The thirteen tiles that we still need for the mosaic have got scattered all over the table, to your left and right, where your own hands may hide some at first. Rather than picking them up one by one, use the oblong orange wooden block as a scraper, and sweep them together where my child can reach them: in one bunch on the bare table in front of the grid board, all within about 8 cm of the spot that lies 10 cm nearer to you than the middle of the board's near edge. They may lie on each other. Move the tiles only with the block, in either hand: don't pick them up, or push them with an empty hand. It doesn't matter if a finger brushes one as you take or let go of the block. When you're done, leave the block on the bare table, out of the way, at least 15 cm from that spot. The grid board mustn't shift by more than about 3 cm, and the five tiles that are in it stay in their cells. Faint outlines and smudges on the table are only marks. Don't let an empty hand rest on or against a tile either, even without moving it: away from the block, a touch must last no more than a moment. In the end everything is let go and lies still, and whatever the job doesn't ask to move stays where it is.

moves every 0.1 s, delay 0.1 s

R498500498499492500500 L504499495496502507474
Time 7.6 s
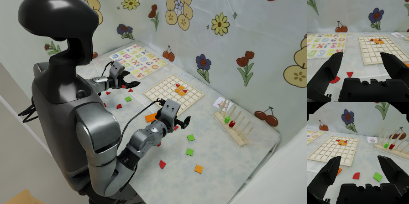C548 R524638360555532577581501442082e470630292 L479639413579529554557497418082e410634357

R496501495498485500500 L507498490493504513474
R496501493497480500500 L509499485490505518486
R495501493497479500500 L508504481488506521500
R496501492498479500500 L509508478487506522500
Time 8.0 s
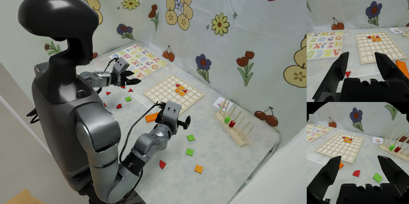C548 R523638358540534585591499458082e474628288 L483636410577542549554499416056e416635364

R496500492498479500500 L509510475488507523500
R497500491498480500500 L511512471488508523500
R497499491498480500500 L515510464485510522500e520479544
R498499491498480500500 L520508458484511520500
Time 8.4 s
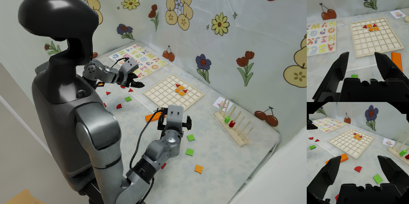C548 R520639356516537592599499484082e481624283 L488639405567562541550504413056e428632376

R498499491498480500500 L521513456484511520500
R499499491498480500500 L519520458488509516500
R499500490497480500500 L518521464494507511500
R500499490497480499500 L521519466497506504500e513499494
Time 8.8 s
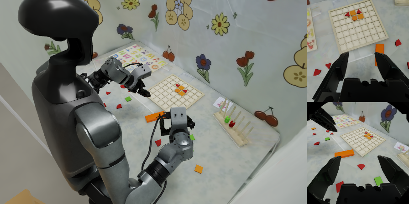C548 R518639353491539591599499510082e488621281 L495643390558579522538498408056e435627383

R499500490497481500500 L520517474501504502500e509499495
R500499492499487500500 L514512484501503500500
R501499493499490500500 L513510486501502498500
R502498494499490500500 L512509489502502497500
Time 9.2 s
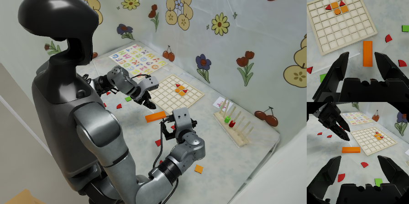C548 R517639351471542586595500532082e494618283 L501649380557581518533497406056e438628380

R503498494499491499500 L512509488502502497500
R503498494499493499500 L510508491502501498500
R504498495500496499500e509491498 L507505494
R504497494499491499500e515487502 L504502498
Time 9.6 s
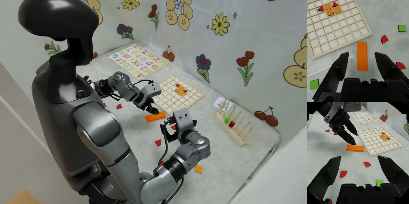C548 R516640349461543581590500543082e497617284 L504652376559579518531498405056e439629378

R502497493499485500500 L502500500
R502497495499489500500
R502499492498488500500
R501498491498485499500e517487510
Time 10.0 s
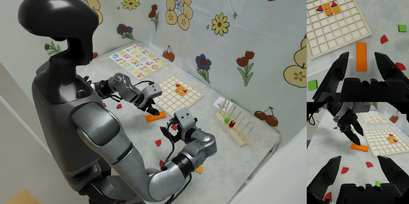C548 R515640348448545573582501557082e501614286 L505652376559579518531498405056e439629378

R504497493499489499500e516486507
R502498492499489500500
R500498492499486500500
R503497494499489499500
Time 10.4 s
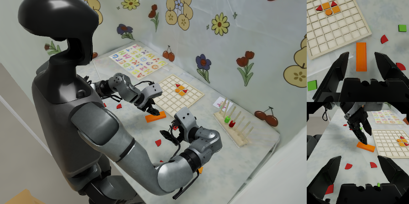C548 R514640346436547561570502571082e506610289 L505652376559579518531498405056e439629378

R505498495499497500500
R503499499
R507495500501503499500
R509494500502503499500
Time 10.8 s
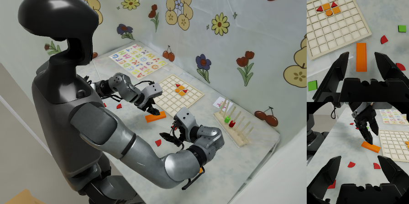C548 R513641344431547555564504577082e509606292 L505652376559579518531498405056e439629378

R509494501502503499500
R507495502
R504497501
R502498501
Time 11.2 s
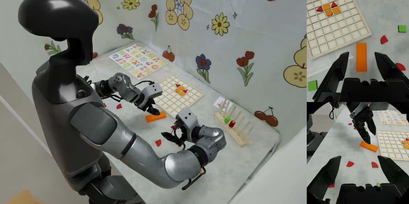C548 R515640344432547557565503576082e510606291 L505652376559578518531498405056e439629378

R502499500
hold
hold
hold
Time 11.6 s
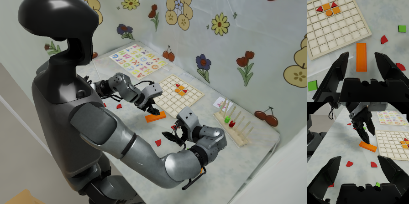C548 R515639344433547557566503575082e510606291 L505652376559578518531498405056e439629378

hold
L500515499
L499529498500499500500
L498535498501498500500
L499527499
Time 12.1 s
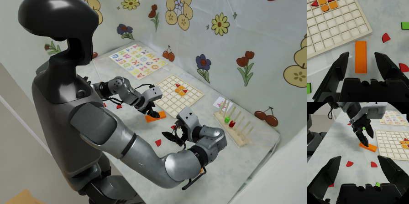C548 R515639344433547557566503575082e510606291 L505658375559579518532498405056e438630377

L500519500
L499512501
L498508501
L498505500
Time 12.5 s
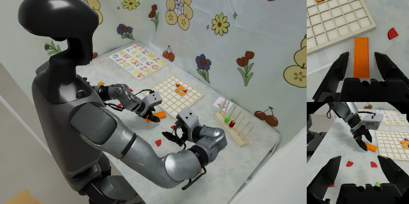C548 R515639344433547557566502575082e510606291 L505663375560578519532499405056e436630376

L497503500
L497502500500499501494
L497502499500500501494
L498502499500500501492
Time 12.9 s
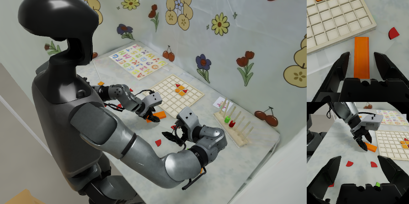C548 R515639344433547557566502575082e510606291 L505664375559578519533499405052e435630376

L499500499500500500495
L499500499500500500471
L499500500500500500473
L500500500500500500486
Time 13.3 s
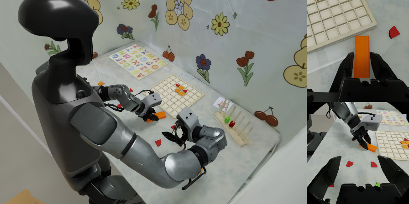C548 R515639344433547557566502575082e510606291 L505664375559578520533499406033e435631376

L500500500500500500488
L500500500500500500488
L500500500500500500488
L500484500
L500468500
L501471499
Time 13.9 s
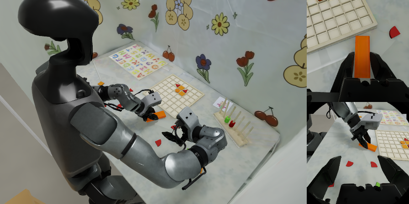C548 R515639344433547557566502575082e510606291 L504664375559578520533500406032e435631376

L501485500
L500497501
L501498500
L502497500
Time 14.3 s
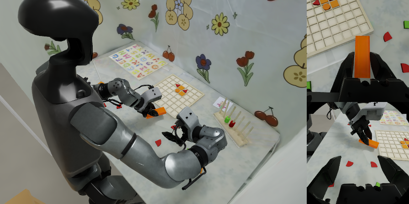C548 R515639344433547557566502575082e510606291 L504657375559578520533499406032e437630376

L502498500
L501498500
hold
hold
L486501504500495500490
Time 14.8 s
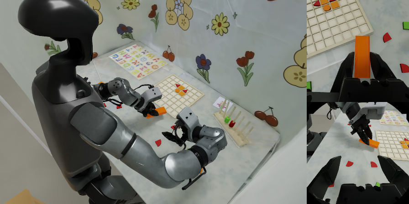C548 R515639344433547557566502575082e510606291 L505656375559578520533499406032e437630376

L472501509500491500490
L462501512499488499490
L461499514500488499490
L461499513500487499490
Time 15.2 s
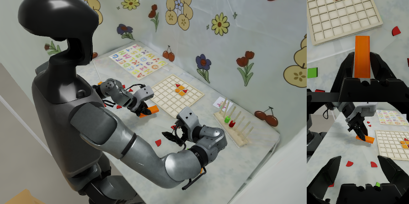C548 R515639344433547557566502575082e510606291 L495657378556579526543499410032e429632375

L462499513500487499490
L461500513500487499490
L461500514501487499490
L461500514501487499490e462495485
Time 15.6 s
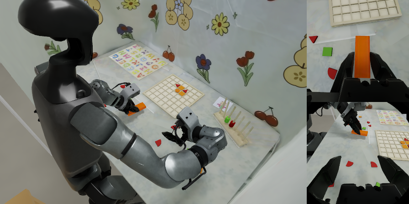C548 R515639344433547557566502575082e510606291 L480658383551579533556498417032e416633372

L462500514501487499490e462492484
L461500515501487499490
L460500516502487499490
L460500514501487499490
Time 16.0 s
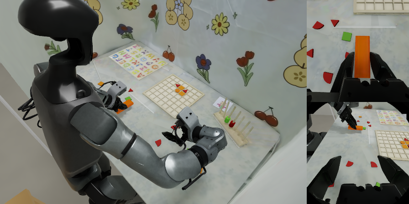C548 R515639344433547557566502575082e510606291 L468659387546579540567498426032e404631367

L461500515501487499490
L460500515501488499490
L460500516502488499490
L460500515502487500490
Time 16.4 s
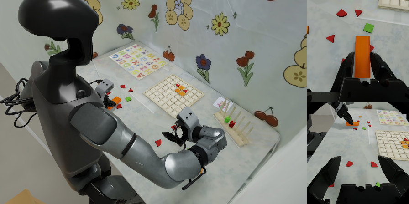C548 R515639344433547557566502575082e510606291 L453660391540579547578498437032e391623362

L460500516502487500490
L459500515501487500490e479469488
L457501516502488500490e481468489
L457502515501488501490
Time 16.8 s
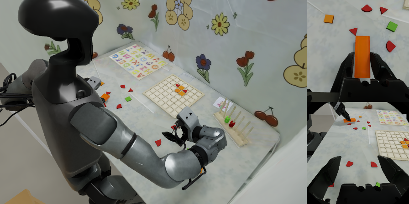C548 R515639344433547557566502575082e510606291 L439660396533578553587497451032e382614356

L471509510501491501490
L485515506501496501490
L496519499
L500518495
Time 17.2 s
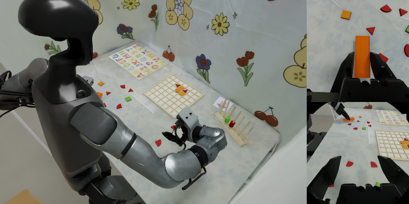C548 R515639344433547557566502575082e510606291 L430663401527577557592496461032e380609353

L504512493499499503490
L505508491498498503490
L513507485497496504490
L522507480497494503490
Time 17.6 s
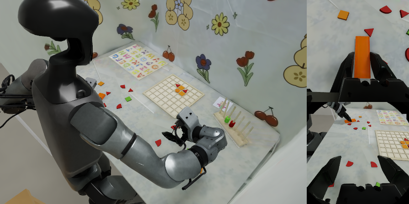C548 R515639344433547557566502575082e510606291 L434664402525575561594497465032e383615353

L529507477497499503490
L528507476497505504490
L526507477497511505490
L524507478497514505490
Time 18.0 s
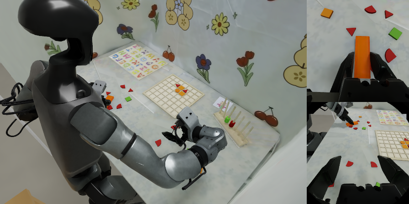C548 R515639344433547557566502575082e510606291 L446664397525575561594496466032e391623353

L520507480498515504490
L517507481498515504490
L515507482498515504490
L515506482498515503490
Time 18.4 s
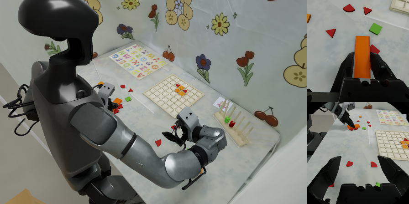C548 R515639344433547557566502575082e510606291 L455664393533576556588497452032e395627356

L515506483498515503490e504502514
L515506483498516503490e505503515
L514507483498516503490
L513507483498515503490
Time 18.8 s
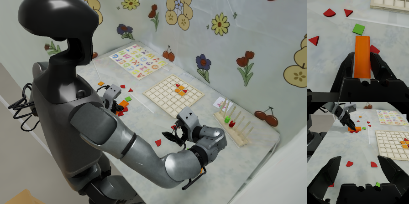C548 R515639344433547557566502575082e510606291 L462664389542576550578498438032e398629361

L515507482498515503490
L515507482498515504490
L516507481498515504490
L517507480498515503490
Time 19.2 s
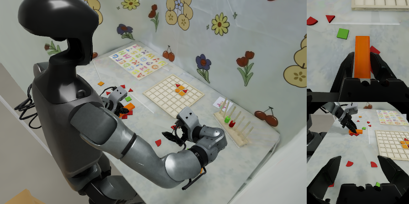C548 R515639344433547557566502575082e510606291 L470664385549576543567499426032e403631365

L514507482498512503490
L511507485498509503490
L500487490498505503490
L491466495498503503490
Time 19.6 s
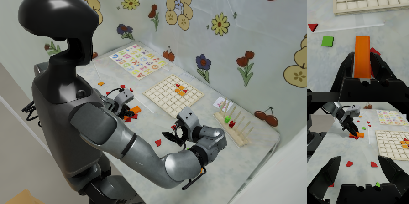C548 R515639344433547557566502575082e510606291 L476664381553576536557499418032e408632367

L490469498
L494485498
L495501498
L496503498
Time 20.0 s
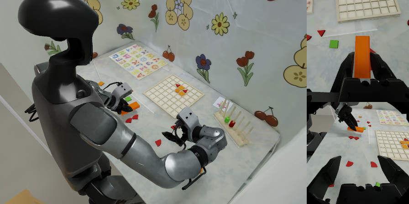C548 R515639344433547557566502575082e510606291 L475655381554577534555498417032e410633367

L497503498
L497503498
L497502498
L498502498
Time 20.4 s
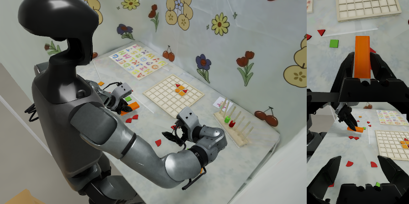C548 R515639344433547557566502575082e510606291 L475656381553578534555498417032e410633367

hold
hold
hold
hold
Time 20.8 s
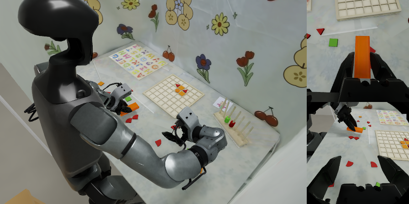C548 R515639344433547557566502575082e510606291 L474656380553578533555498416032e410633367

L490501512500499500490
L480502523500497500490
L474500532500496500490
L485497521499497498490
L485497522499497497490
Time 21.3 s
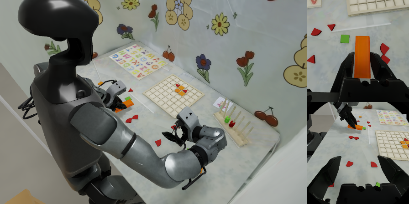C548 R515639344433547557566502575082e510606291 L468658386550579535557500418032e403630370

L481499526499497497490
L474500534501496499490
L484497527502496498490
L484497528502496498490
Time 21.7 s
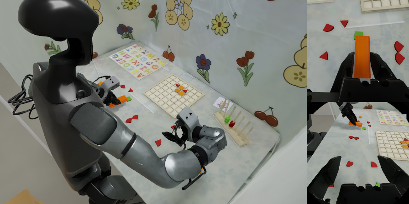C548 R515639344433547557566502575082e510606291 L459658395550579534559498419032e393623372

L479499530501496499490
L472500537502495500490
L482498529502496498490
L481498530502496498490
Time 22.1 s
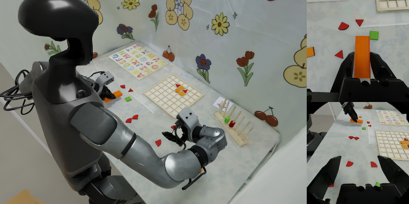C548 R515639344433547557566502575082e510606291 L452659403549579536562497421032e388617373

L478498532502496499490
L471499538502495500490
L480497530503496499490
L478498531503496500490
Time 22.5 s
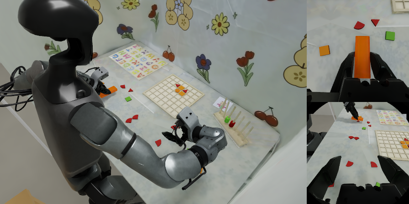C548 R515639344433547557566502575082e510606291 L445659412549579537564496423032e384612373

L476498533503496500490
L470499538502495500490
L477498530502496500490
L477497531503496500490
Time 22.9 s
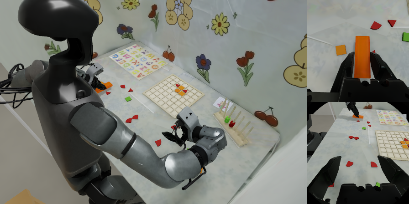C548 R515639344433547557566502575082e510606291 L437660420548579539567496426032e383609373

L474497533503496500490
L468498538503495501490
L475497530502496501490
L476497530502496500490
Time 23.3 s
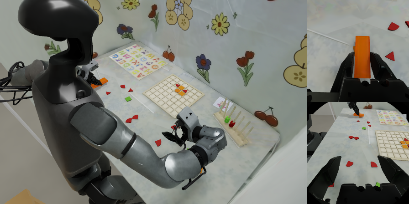C548 R515639344433547557566502575082e510606291 L431661428547579540569496428032e383607375

L474496533503496500490
L469496540503496500490
L476496530503496500490
L485504517502497500490
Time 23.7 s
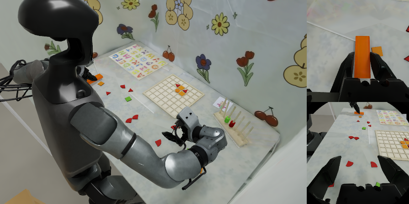C548 R515639344433547557566502575082e510606291 L422662438545579542571496430032e384606378

L493511508
L498511504
L501509501
L506506493
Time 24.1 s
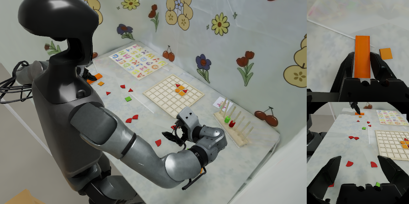C548 R515639344433547557566502575082e510606291 L421665441546578543572496431032e386608380

L511505485
L520504477
L524504471497498501490
L523504472497498501490
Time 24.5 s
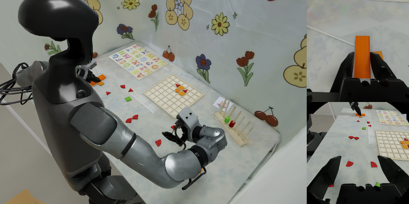C548 R515639344433547557566502575082e510606291 L426665438546576546572499431032e386610378

L523504472497498502490
L524504472497497502490
L523504474497498501490
L523505472497499501490
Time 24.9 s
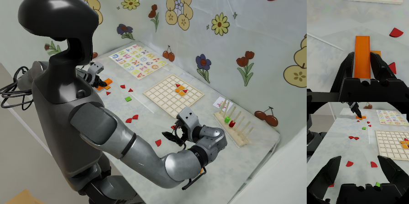C548 R515639344433547557566502575082e510606291 L437665429544576548574499433032e387614375

L524505471497499502490
L519505476497499502490e511517492
L519505475497500502490e512517493
L521505475498501503490
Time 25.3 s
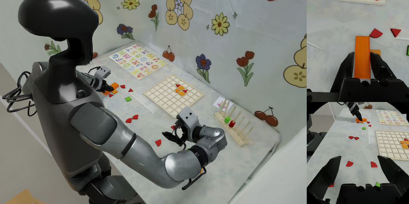C548 R515639344433547557566502575082e510606291 L447665421544576548576498435032e390620373

L518505478498502503490
L519506475498503503490
L522506473498503502490
L518506476497503502490
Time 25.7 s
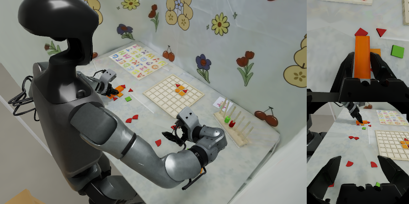C548 R515639344433547557566502575082e510606291 L454665414544576548575499434032e395624371

L517506477498505503490
L522506473498507503490
L517506477497507502490
L517506477498508503490
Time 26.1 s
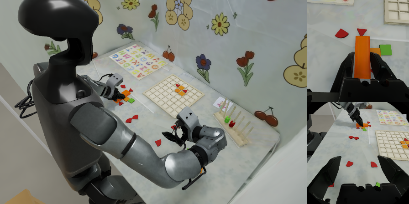C548 R515639344433547557566502575082e510606292 L463665407546576546572498430032e400628370

L521506474498510503490
L528507468498514503490
L527506468499516503490
L525506469499517503490
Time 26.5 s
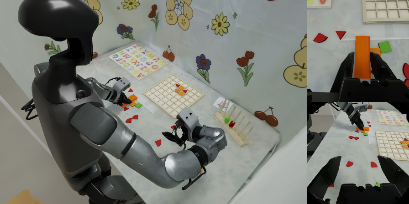C548 R515639344433547557566502575082e510606292 L472665399551576540563498422032e406631371

L525506470498518503490
L519506475498513503490
L514507480498509503490
L503493490499504502490
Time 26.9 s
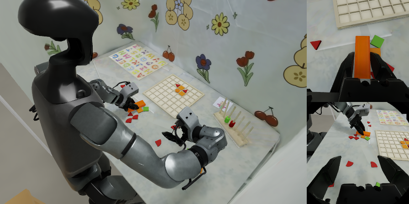C548 R515639344433547557566502575082e510606292 L482665391557576530549498413032e412632373

L494480498499503503490
L487482513
L485487530
L483496538500499499490
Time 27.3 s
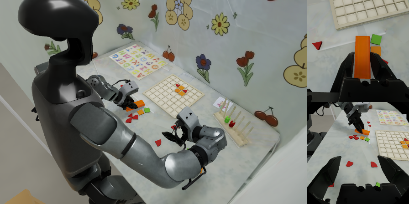C548 R515639344433547557566502575082e510606292 L479661391555579527545499411032e413632374

L484497538499498498490
L484498539499498498490
L483498541500498498490
L483497542500498498490
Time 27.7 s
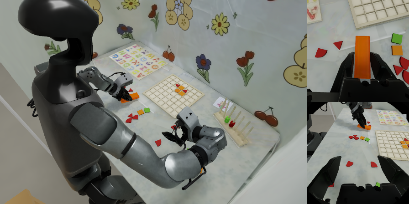C548 R515639344433547557566502575082e510606292 L473661403555580526545498411032e406626381

L483497543501497498490
L483496544501497498490
L483497544501497498490
L482496546502497498490
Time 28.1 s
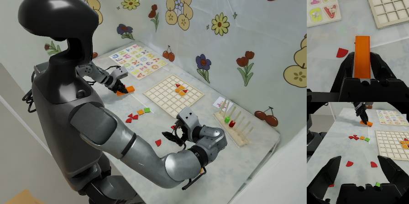C548 R515639344433547557566502575082e510606292 L466662416555580525545497411032e401620386

L481496546502497498490
L481495546502498498490
L481495546502498499490
L482494546502498498490
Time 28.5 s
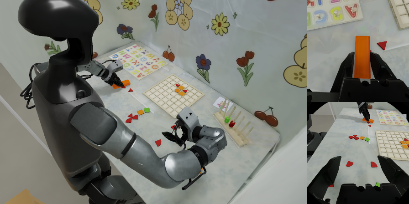C548 R515639344433547557566502575082e510606292 L460663427555580525546496411032e399615389

L487502532502498499490
L493510519502498499490
L500510507
L502507502
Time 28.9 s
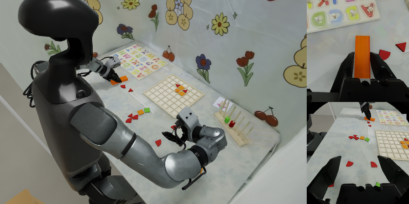C548 R515639344433547557566502575082e510606292 L456665437556578527547496412032e401613392

L504506491
L507506482499500501490
L512505470498502502490
L515505463497502502490
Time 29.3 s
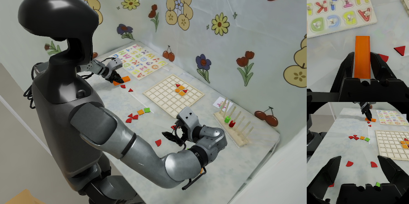C548 R515639344433547557566502575082e510606292 L460665435557576530546500411032e401615390

L517504461497502501490
L516504462497502501490
L516504461497502502490
L516504462497502502490e509518487
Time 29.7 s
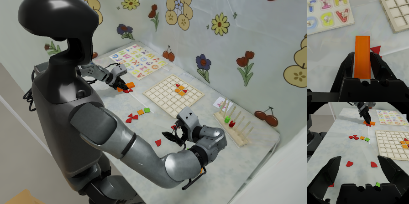C548 R515639344433547557566502575082e510606292 L467665423558576528544499410032e402619387

L516504461497504502490e511517487
L516505462498506503490
L513505468499507503490
L515504467499510502490
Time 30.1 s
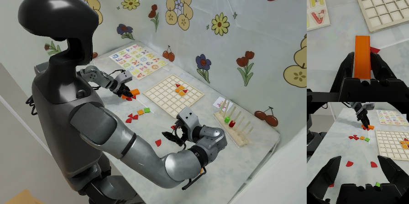C548 R515639344433547557566502575082e510606292 L474665410560576524540498408032e405625383

L516504464499514503490
L513504471499512502490
L511504474499513502490
L512504473499515502490
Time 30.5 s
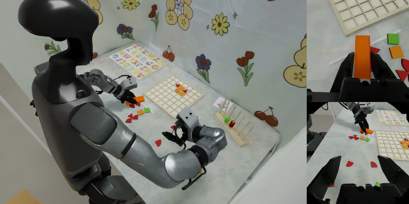C548 R515639344433547557566502575082e510606292 L480665399562577516527499404032e409626383

L511504474499515502490
L507504480499511502490
L500485492499506502490
L495465501499502502490
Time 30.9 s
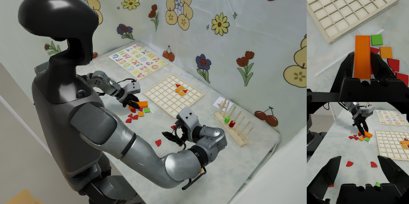C548 R515639344433547557566502575082e510606292 L484665392563577506511498401032e412626385

L496466505
L500479507
L501494504
L503495504
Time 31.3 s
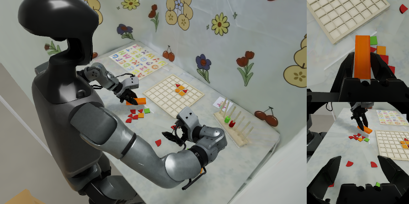C548 R515639344433547557566502575082e510606292 L483658391561579504510497400032e413625386

L503495505
L503495505
L502496504
L501498502
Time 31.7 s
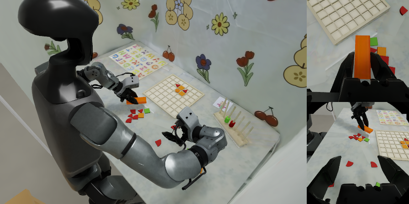C548 R515639344433547557566502575082e510606292 L483657392562578504510497401032e414625386

hold
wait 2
L507501490500508500490
L513503480500516500490
L516506472500521501490
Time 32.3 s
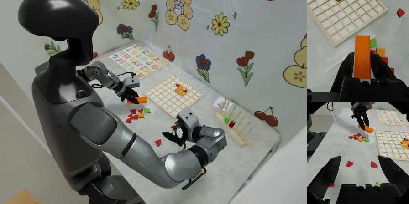C548 R515639344433547557566502575082e510606292 L485656390563577501505498400032e415625387

L515509471500521502490
Re504492500 L515508470500521502490
Re505490500 L515509471500522502490
L515509471500522501490
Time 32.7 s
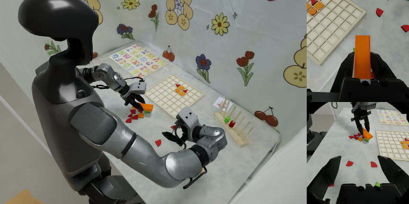C548 R515639344433548557565502576082e510605292 L491657380561578485479498402032e421622392

L515509470500522501490
L515508470500521501490
L516508471500522501490
L516508472500522501490
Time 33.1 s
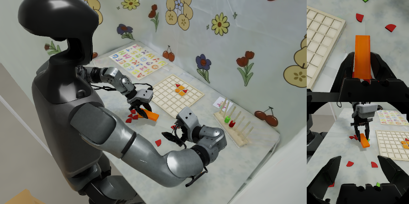C548 R515639344432547557566503576082e511604292 L498659370555578469454498411032e429620394

L515508473501522501490
Re504492501 L509513482500514501490
Re504491501 L503519494501506501490
L501516500
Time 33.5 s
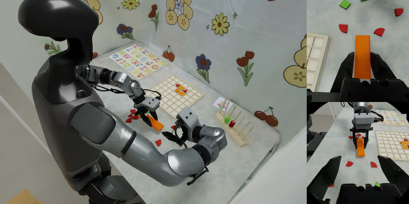C548 R516639344433547557566502575082e511603292 L502662361546578458436497423032e437618393

R498502500 L501510499
L501505499
L501502499
L500502500500500500518
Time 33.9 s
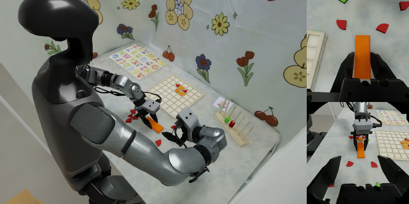C548 R515639344433547557566503575082e512602292 L502665361546578458435497424032e437619392

L500502500500500500518
L500501499500500500513
hold
hold
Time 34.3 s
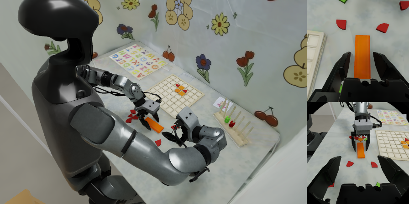C548 R515639344433547557566503575082e512602292 L502665361546578458435497424049e437619392

hold
hold
L498487503
L494475505
L485470512499500498500
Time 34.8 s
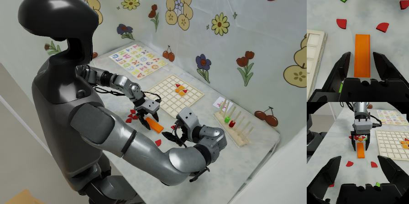C548 R515639344433547557566503575082e512601292 L501664362546579459436498423049e436618393

Re503494501 L478474517498499497500
Re503493502 L478480517497500497500
L477482516496500496500
R499502498 L476484520496499494500
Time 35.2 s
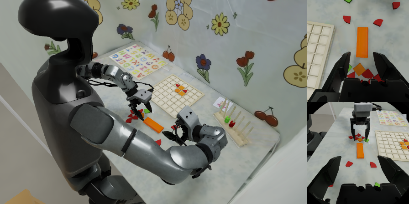C548 R515639344433547557565502576082e513600292 L494657369548578459437498422049e427614398

L478485517496499494500
R492508509496499495474 L480484517495500492500
R484516518493499491474 L477486521495499492500
R479520519490498489486 L476488522495498493500
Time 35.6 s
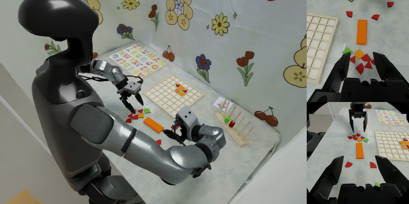C548 R514640346434549557566502575064e513599293 L484654376552574457439497421049e414609400

R477524518489498490500 L480486521495498491500
R478523519489498489500 L479487523495497491500
R480523518490498489500 L479489523496497492500
R486516511493498493500 L489490517498498493500
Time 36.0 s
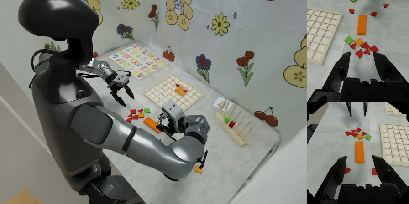C548 R508646353440562551566502576057e514598294 L475652383557568454441496420049e403604398

R488514508494499494500 L491491515498499494500
R490511509495499494500 L490493514498498496500
R489511509495498494500 L487495515498498497500
R491510507495498495500 L490495512499498496500e493498496
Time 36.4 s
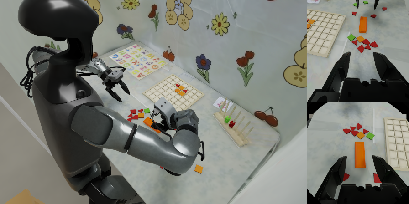C548 R503651358445570545565503576057e515598298 L470649388562562453442497419049e399600396

R493508505496499496500 L492496511499498497500
R494506505497499496500 L494496510499498498500
R495506505498499496500 L494496510
R495506505498498496500 L493498509499498498500
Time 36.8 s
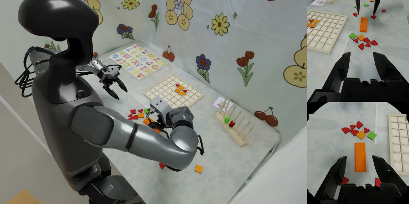C548 R500653360447574542565504576057e515599300 L467648391565559452442497418049e397600395

R495505505498498496500 L493498509
R496504504498498497500 L495498508
R497502502499499498500 L497498505
R498501501 L498499504
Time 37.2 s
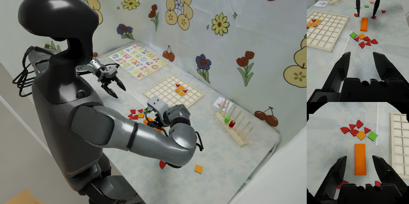C548 R499655361449576539565504576057e515599302 L465648392566558452443498418049e396599395

L498499504
L498499504
L498499504
L499499502
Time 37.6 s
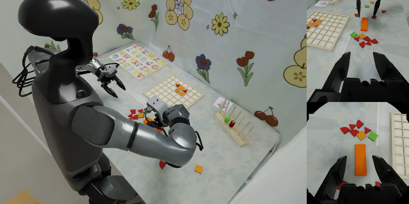C548 R499655362449577539565504576057e515599302 L465648393567558453443498418049e396599395

hold
hold
hold
hold
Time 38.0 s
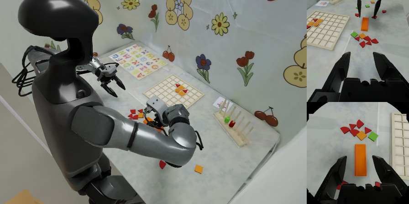C548 R499655362450577539564503577057e515600303 L465647393567558453444498417049e396599395

R501510502
R501520504
R502522503
R504519500
R503512499
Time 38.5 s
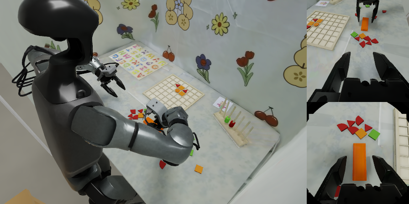C548 R499660363449577539564503577057e514603305 L465647393567558453444498417049e396599395

R501507499
R500503498
R499501498
R499501499500500500493
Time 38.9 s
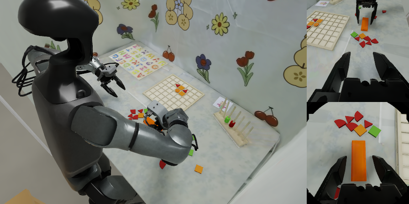C548 R499662363450577539564503577057e514604306 L465647393567558453444498417049e396599395

R499500499500500500493
R500500499500500500492
R500500499500500500495
R500500500500500500471
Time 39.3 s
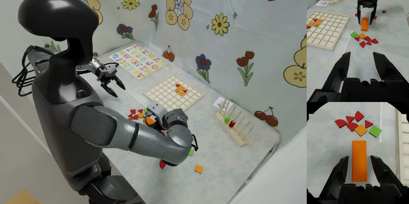C548 R499662363450577539564503577049e514604305 L465647393567558453444498417049e396599395

R500500500500500500473
R500500500500500500486
R500500500500500500488
R500500500500500500488
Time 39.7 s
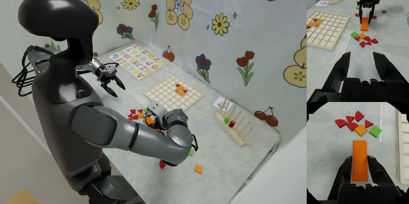C548 R499662363450577539564503577032e514603305 L465647393567558453444498417049e396599395

R500500500500500500488
R500484500
R500468500
R500471501
R495484503
R496495502
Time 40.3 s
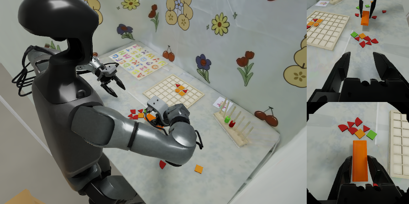C548 R500655362451578539564502577032e515599303 L465647393567558453444498417049e396599395

R499497502
R500497502
R500497502
R500498502
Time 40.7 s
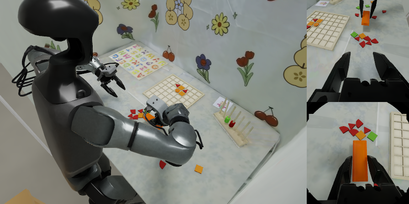C548 R499655362450578539564502577032e515599303 L465647393567558453444498417049e396599395

R500499501
R500499501
hold
R514500496500508500490
R527502491500516500490
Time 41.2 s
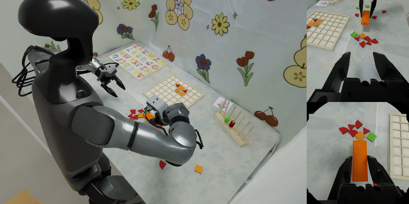C548 R499655362450577540565503576032e515599303 L465647393567558453444498417049e396599395

R537503487500521500490
R538503488500522500490
R539502488501522500490
R539502488501522500490
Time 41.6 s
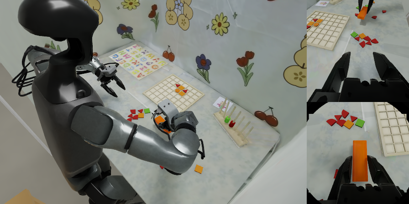C548 R511656358461578549581503559032e515598297 L465647393567558453444498417049e396599395

R541502487501522499490
R541502487501522499490
R541502486501522500490
R541502485500523500490
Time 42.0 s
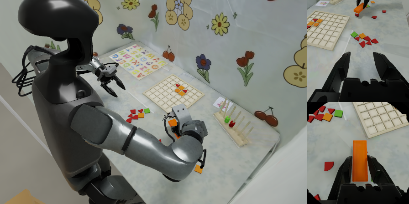C548 R524657353475578558593503536032e514597293 L465647393567558453444498417049e396599395

R542502484500523500490
R543503483500523499490
R543504482499523499490
R542504482499523500490
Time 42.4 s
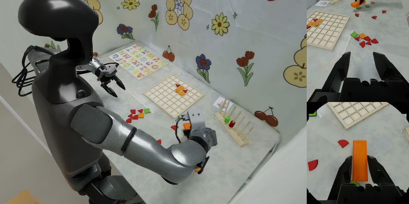C548 R537657349492577563599503510032e513598292 L465647393567558453444498417049e396599395

R541505482499523500490
R542504482499524500490
R529510487499516499490
R516517490499508499490
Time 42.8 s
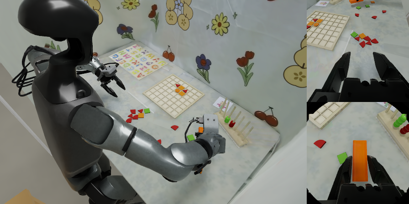C548 R550659345507577563599503485032e513599294 L465647393567558453444498417049e396599395

R503517495
R497514496
R488509498497502499490
R479506503498504499490
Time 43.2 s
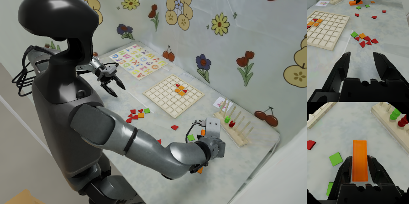C548 R551662345511577563598502479032e513602295 L465647393567558453444498417049e396599395

R466505508498508501490e492503480
R460505512499510502490e491506483
R460505512498509502490
R460505512498508502490
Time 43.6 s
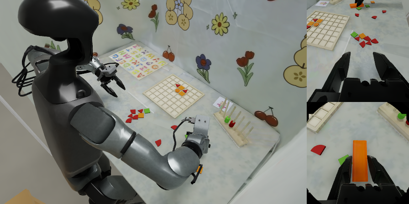C548 R542663348519576562595500470032e510603290 L465647393567558453444498417049e396599395

R459505511498509502490
R460505510498508502490
R458505511498508502490
R458505511498508502490
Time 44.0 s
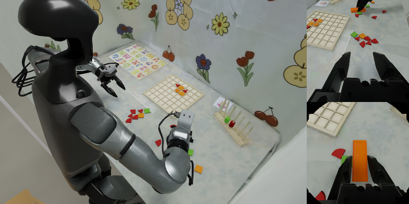C548 R530663354526577559591501459032e508606289 L465647393567558453444498417049e396599395

R460505510498506502490
R461505510498506501490
R461505511498507501490
R461505511498506501490
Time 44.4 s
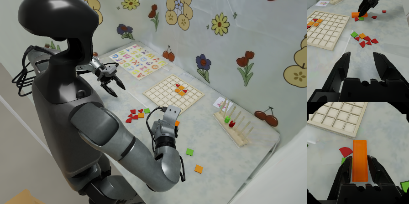C548 R517663360531577556587501451033e505613292 L465647393567558453444498417049e396599395

R463505510497507501490
R461505513498508501490
R464505513498506501490e476524519
R471505509498504500490e478518516
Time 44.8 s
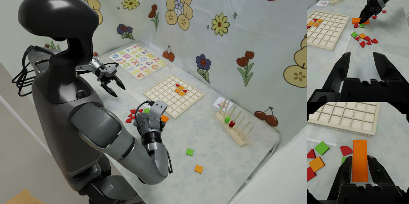C548 R505663366536577553581502442033e500621299 L465647393567558453444498417049e396599395

R478505507497503499490
R487492502
R495480496
R503481480499502500490
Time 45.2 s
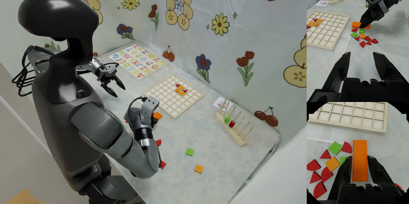C548 R500661369539578550579501438032e495625303 L465647393567558453444498417049e396599395

R504490469500505500490
R504498464501506501490
R504497467502506501490
R506496466503507500490
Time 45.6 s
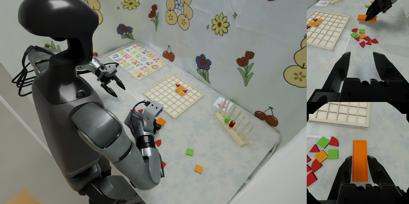C548 R503659357542579545574499433032e495622294 L465647393567558453444498417049e396599395

R506496468503507499490
R507496467503507499490
R507497467502507499490
R508497467502507499490
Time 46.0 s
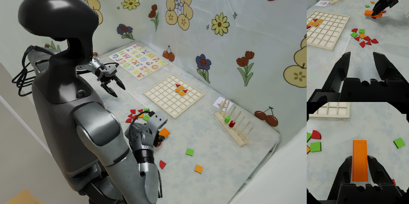C548 R506659344546579541567500426032e493618282 L465647393567558453444498417049e396599395

R507497468502507500490
R508497466502507499490
R508498467502507499490e483478474
R509497466502507499490e482476476
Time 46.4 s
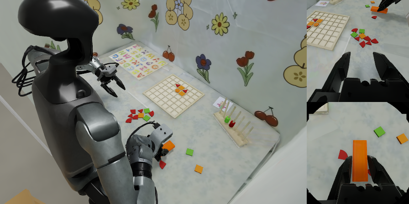C548 R509659331549579536559500420032e490609271 L465647393567558453444498417049e396599395

R510497465502507499490
R511497466502507498490
R511498466502507498490
R512498463501508498490
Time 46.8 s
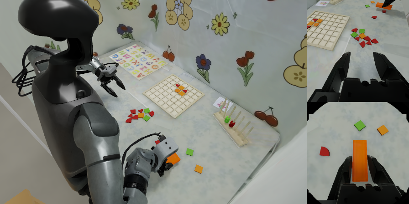C548 R513658318553579532551501414032e484601264 L465647393567558453444498417049e396599395

R510499463500507499490
R506506478500505499490
R501515490
R495519499
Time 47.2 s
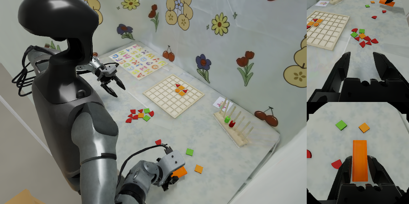C548 R518659309557577529544502410032e481595261 L465647393567558453444498417049e396599395

R490519500
R487514505497499502490
R484510507497500502490
R479507517497501502490
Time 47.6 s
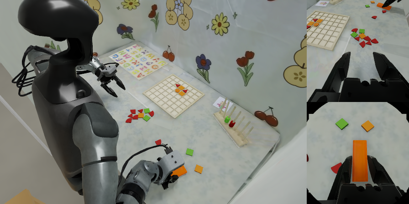C548 R518663312558576529542502409032e480602263 L465647393567558453444498417049e396599395

R474506527498501503490
R471506531497500503490
R471506530497499503490
R470506530496497503490
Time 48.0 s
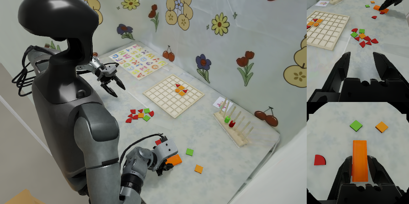C548 R514663321560575528539502408032e480610267 L465647393567558453444498417049e396599395

R471506532497495503490
R470506533496492503490
R472506532496492502490
R473506531496490502490
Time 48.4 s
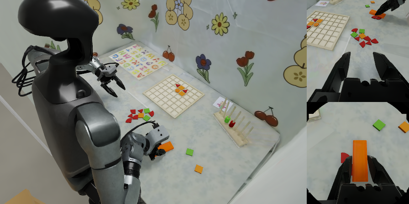C548 R507663336558576530543503410032e481621278 L465647393567558453444498417049e396599395

R474506531497490501490
R474506532497487501490e495514526
R474506533497486501490
R474505533497484501490
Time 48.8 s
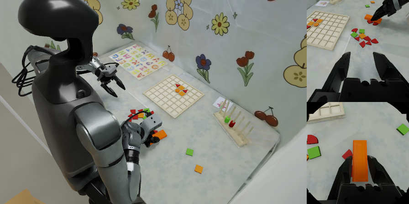C548 R501663349554576535553502415032e481627288 L465647393567558453444498417049e396599395

R474505534497483501490
R479505521497488502490
R482505515498491502490
R483505513499493502490
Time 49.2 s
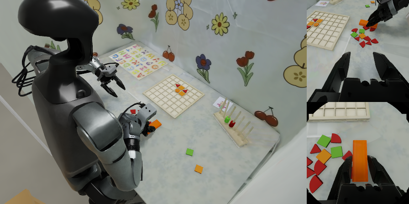C548 R497663360550576542564500423033e483629297 L465647393567558453444498417049e396599395

R485485506498494502490
R489465496498495502490
R491467494500497501490e493502503
R491483497501497501490e491503501
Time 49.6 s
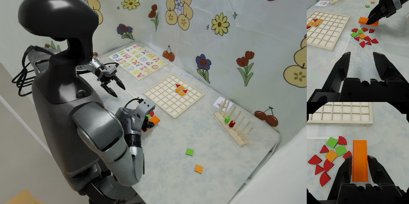C548 R496656362547577542567499426033e483629300 L465647393567558453444498417049e396599395

R493497499
R495499500
R493500500
R493500500
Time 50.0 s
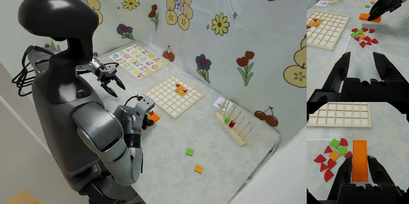C548 R495654361547577543568500426033e482630301 L465647393567558453444498417049e396599395

R494500500
R496500500
R498500500
hold
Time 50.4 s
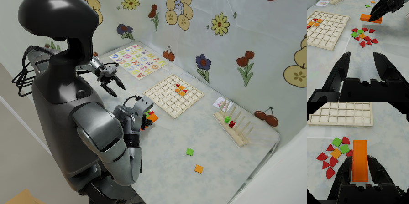C548 R494654361545578544569501428033e482630300 L465647393567558453444498417049e396599395

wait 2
R511501490
R523502480
R530502474
R520500485
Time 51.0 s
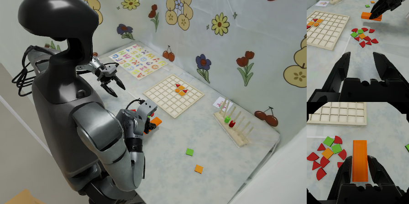C548 R499655356547578542569498427033e484628295 L465647393567558453444498417049e396599395

R520499485502499502490
R524500482
R532500474
R521498485
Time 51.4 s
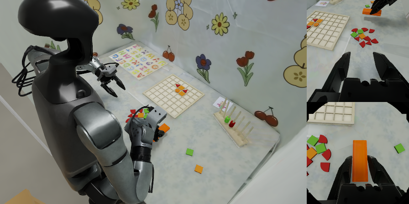C548 R507656348545578543570499428033e488624287 L465647393567558453444498417049e396599395

R523498485502500501490
R527499481
R535500473e504479477
R526498483e500488486
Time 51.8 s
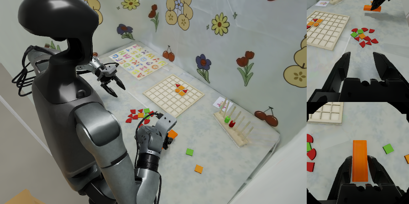C548 R514657341543579544571501430033e491618279 L465647393567558453444498417049e396599395

R529497482502501498490
R533499477
R540499471500501497490
R532496482501502497490
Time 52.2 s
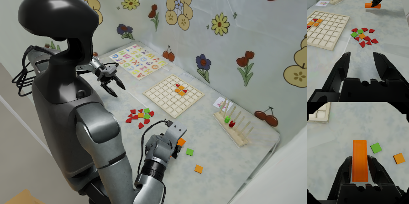C548 R522658334541580545572502430033e491612274 L465647393567558453444498417049e396599395

R531496481501501497490
R534497477
R541498469500501497490
R532496479501502497490
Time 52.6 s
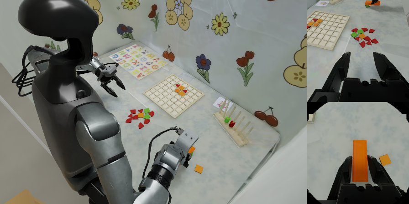C548 R530659327540579545572503431033e492607271 L465647393567558453444498417049e396599395

R533495478501502497490
R535495476501501497490
R542496469500501497490
R532495477500501497490
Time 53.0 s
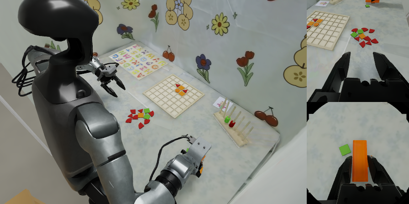C548 R538660320540579546572504431032e493604270 L465647393567558453444498417049e396599395

R533494477500501496490
R535494475500501497490
R542494468499501496490
R531495475499501497490
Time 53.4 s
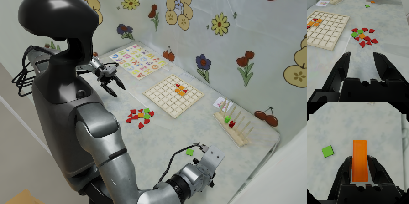C548 R548660313540579547573505431032e496603271 L465647393567558453444498417049e396599395

R519502483499502497490
R511508492500502497490
R508508497500501497490
R504506499499501497490
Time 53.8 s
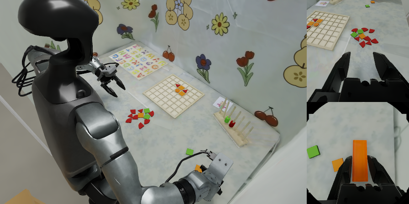C548 R552663310541578548573504431033e497604273 L465647393567558453444498417049e396599395

R494505502
R486504507498503501490
R476504516499502503490
R469504522500502504490
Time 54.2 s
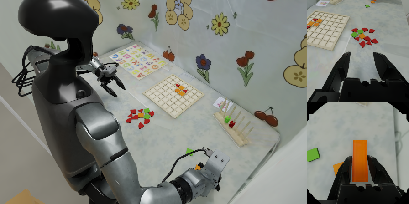C548 R551663313545576547573499431033e496606273 L465647393567558453444498417049e396599395

R470503521500502503490
R469503522500501504490e488512500
R469503522499501503490e489515502
R472503519498501503490
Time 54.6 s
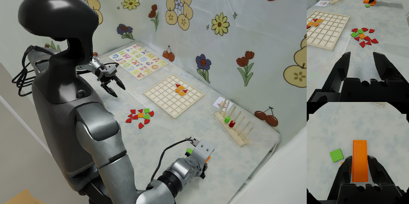C548 R541663323545576548572501431033e493609272 L465647393567558453444498417049e396599395

R473503517497501502490
R471503520
R475503516
R474504517
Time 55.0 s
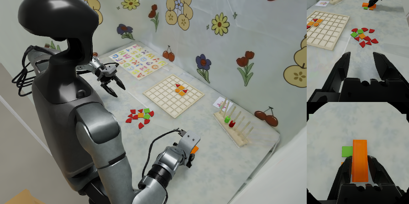C548 R533663330545576547571501430033e490613274 L465647393567558453444498417049e396599395

R473504519
R474504518
R474504517498499502490
R472504520
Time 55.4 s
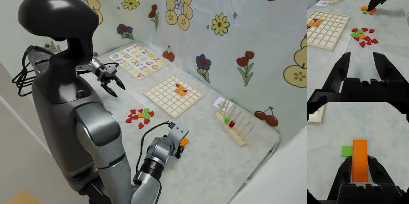C548 R523663339545576546571501430033e488619279 L465647393567558453444498417049e396599395

R477504515
R477504515498498502490
R474504518
R477503515
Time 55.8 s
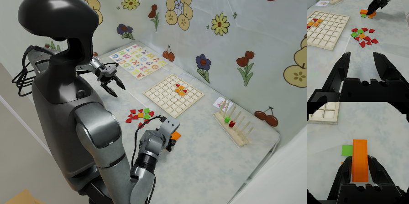C548 R517663345545577546572501430033e486623283 L465647393567558453444498417049e396599395

R477503515
R475503518
R479503516
R481504515498501500490
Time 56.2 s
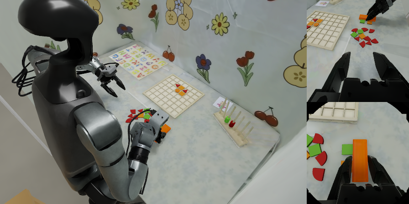C548 R507663353542577548573503431033e483627289 L465647393567558453444498417049e396599395

R478503518
R480503516
R485503511
R487503510498501499490
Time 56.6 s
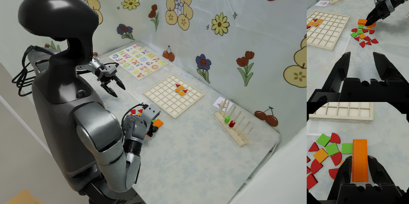C548 R500663360543577547572502431033e478630297 L465647393567558453444498417049e396599395

R493483505e488504515
R500463497
R505467494
R502484497
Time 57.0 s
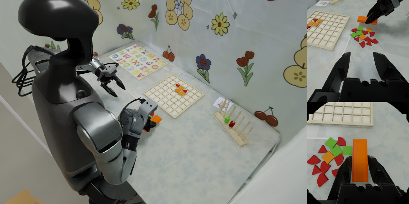C548 R498656362544577545571501429032e475631302 L465647393567558453444498417049e396599395

R500498498
hold
R498499502
R498499502
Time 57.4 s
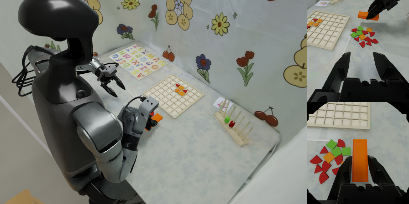C548 R498654361544577545571500430033e474631303 L465647393567558453444498417049e396599395

hold
hold
hold
hold
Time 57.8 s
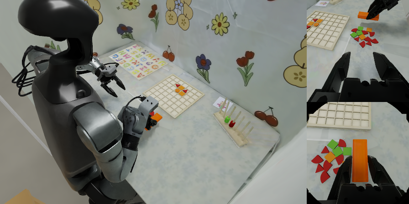C548 R498654361544578546572501430033e475631302 L465647393567558453444498417049e396599395

hold
R512503491
R524505482
R528505480
R529505481
R531505479
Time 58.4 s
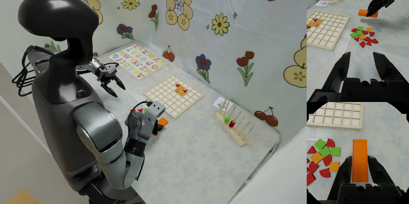C548 R505656356544578545572500431033e480630297 L465647393567558453444498417049e396599395

R530506479
R532505479
R535505477
R535505477500503499490
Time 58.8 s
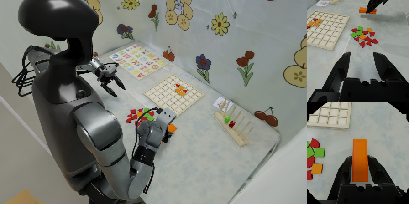C548 R515658349541579546573502432033e485626289 L465647393567558453444498417049e396599395

R524509485500503499490
R514514493
R509513496
R507509496
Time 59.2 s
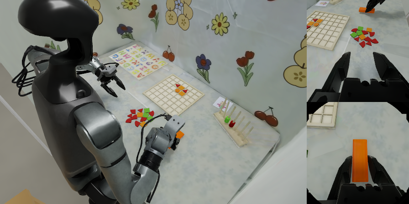C548 R520662345541579546572503430033e487624285 L465647393567558453444498417049e396599395

R506503496
R506502495
R505502495499501498518
R505502495499501498518
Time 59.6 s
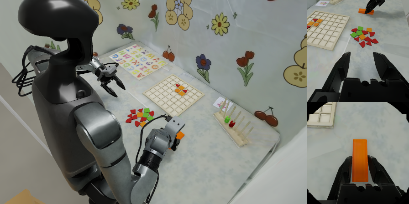C548 R521663345542578546572503430035e487624285 L465647393567558453444498417049e396599395

R505501495499501498513
R505501494
R504501494
R503501495
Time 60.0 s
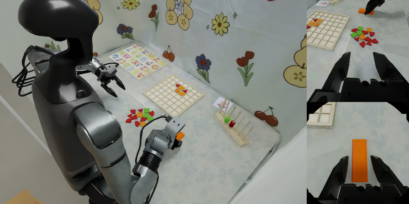C548 R521664345542578547572503430049e487624285 L465647393567558453444498417049e396599395

R502501497
R496478494
R490455489
R489458495
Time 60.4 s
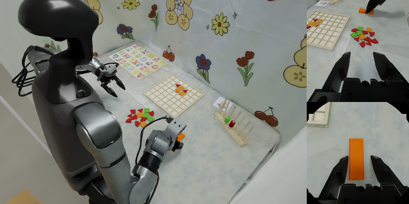C548 R522661342544579543570500429049e487623284 L465647393567558453444498417049e396599395

R492477501502498501500
R497493503
R498496505
R498497505
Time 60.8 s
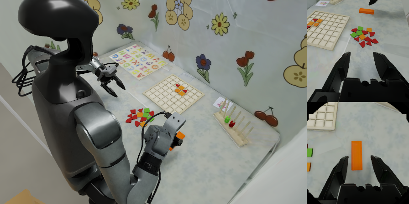C548 R520653341544579543571500429049e487623284 L465647393567558453444498417049e396599395

R498497505
R498498503
R499498503
R500499502
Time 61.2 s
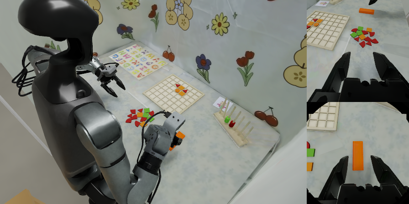C548 R519653341543578545571501430049e487623285 L465647393567558453444498417049e396599395

hold
hold
hold
hold
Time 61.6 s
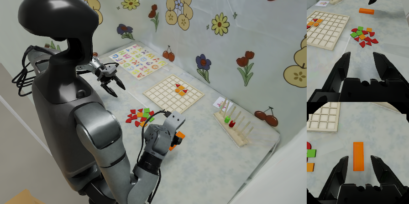C548 R520652342543578545571502430049e487623285 L465647393567558453444498417049e396599395

hold
hold
hold
hold
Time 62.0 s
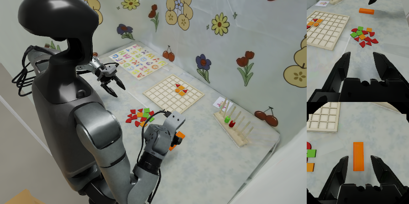C548 R520652342543578545571502430049e487623285 L465647393567558453444498417049e396599395

hold
hold
hold
hold
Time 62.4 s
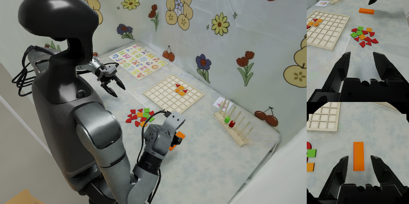C548 R519652342543578545571502430049e487623285 L465647393567558453444498417049e396599395

hold
hold
hold
hold
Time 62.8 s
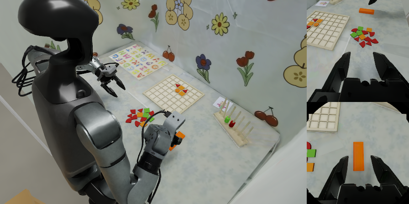C548 R519652342543578545571502430049e487623285 L465647393567558453444498417049e396599395

done
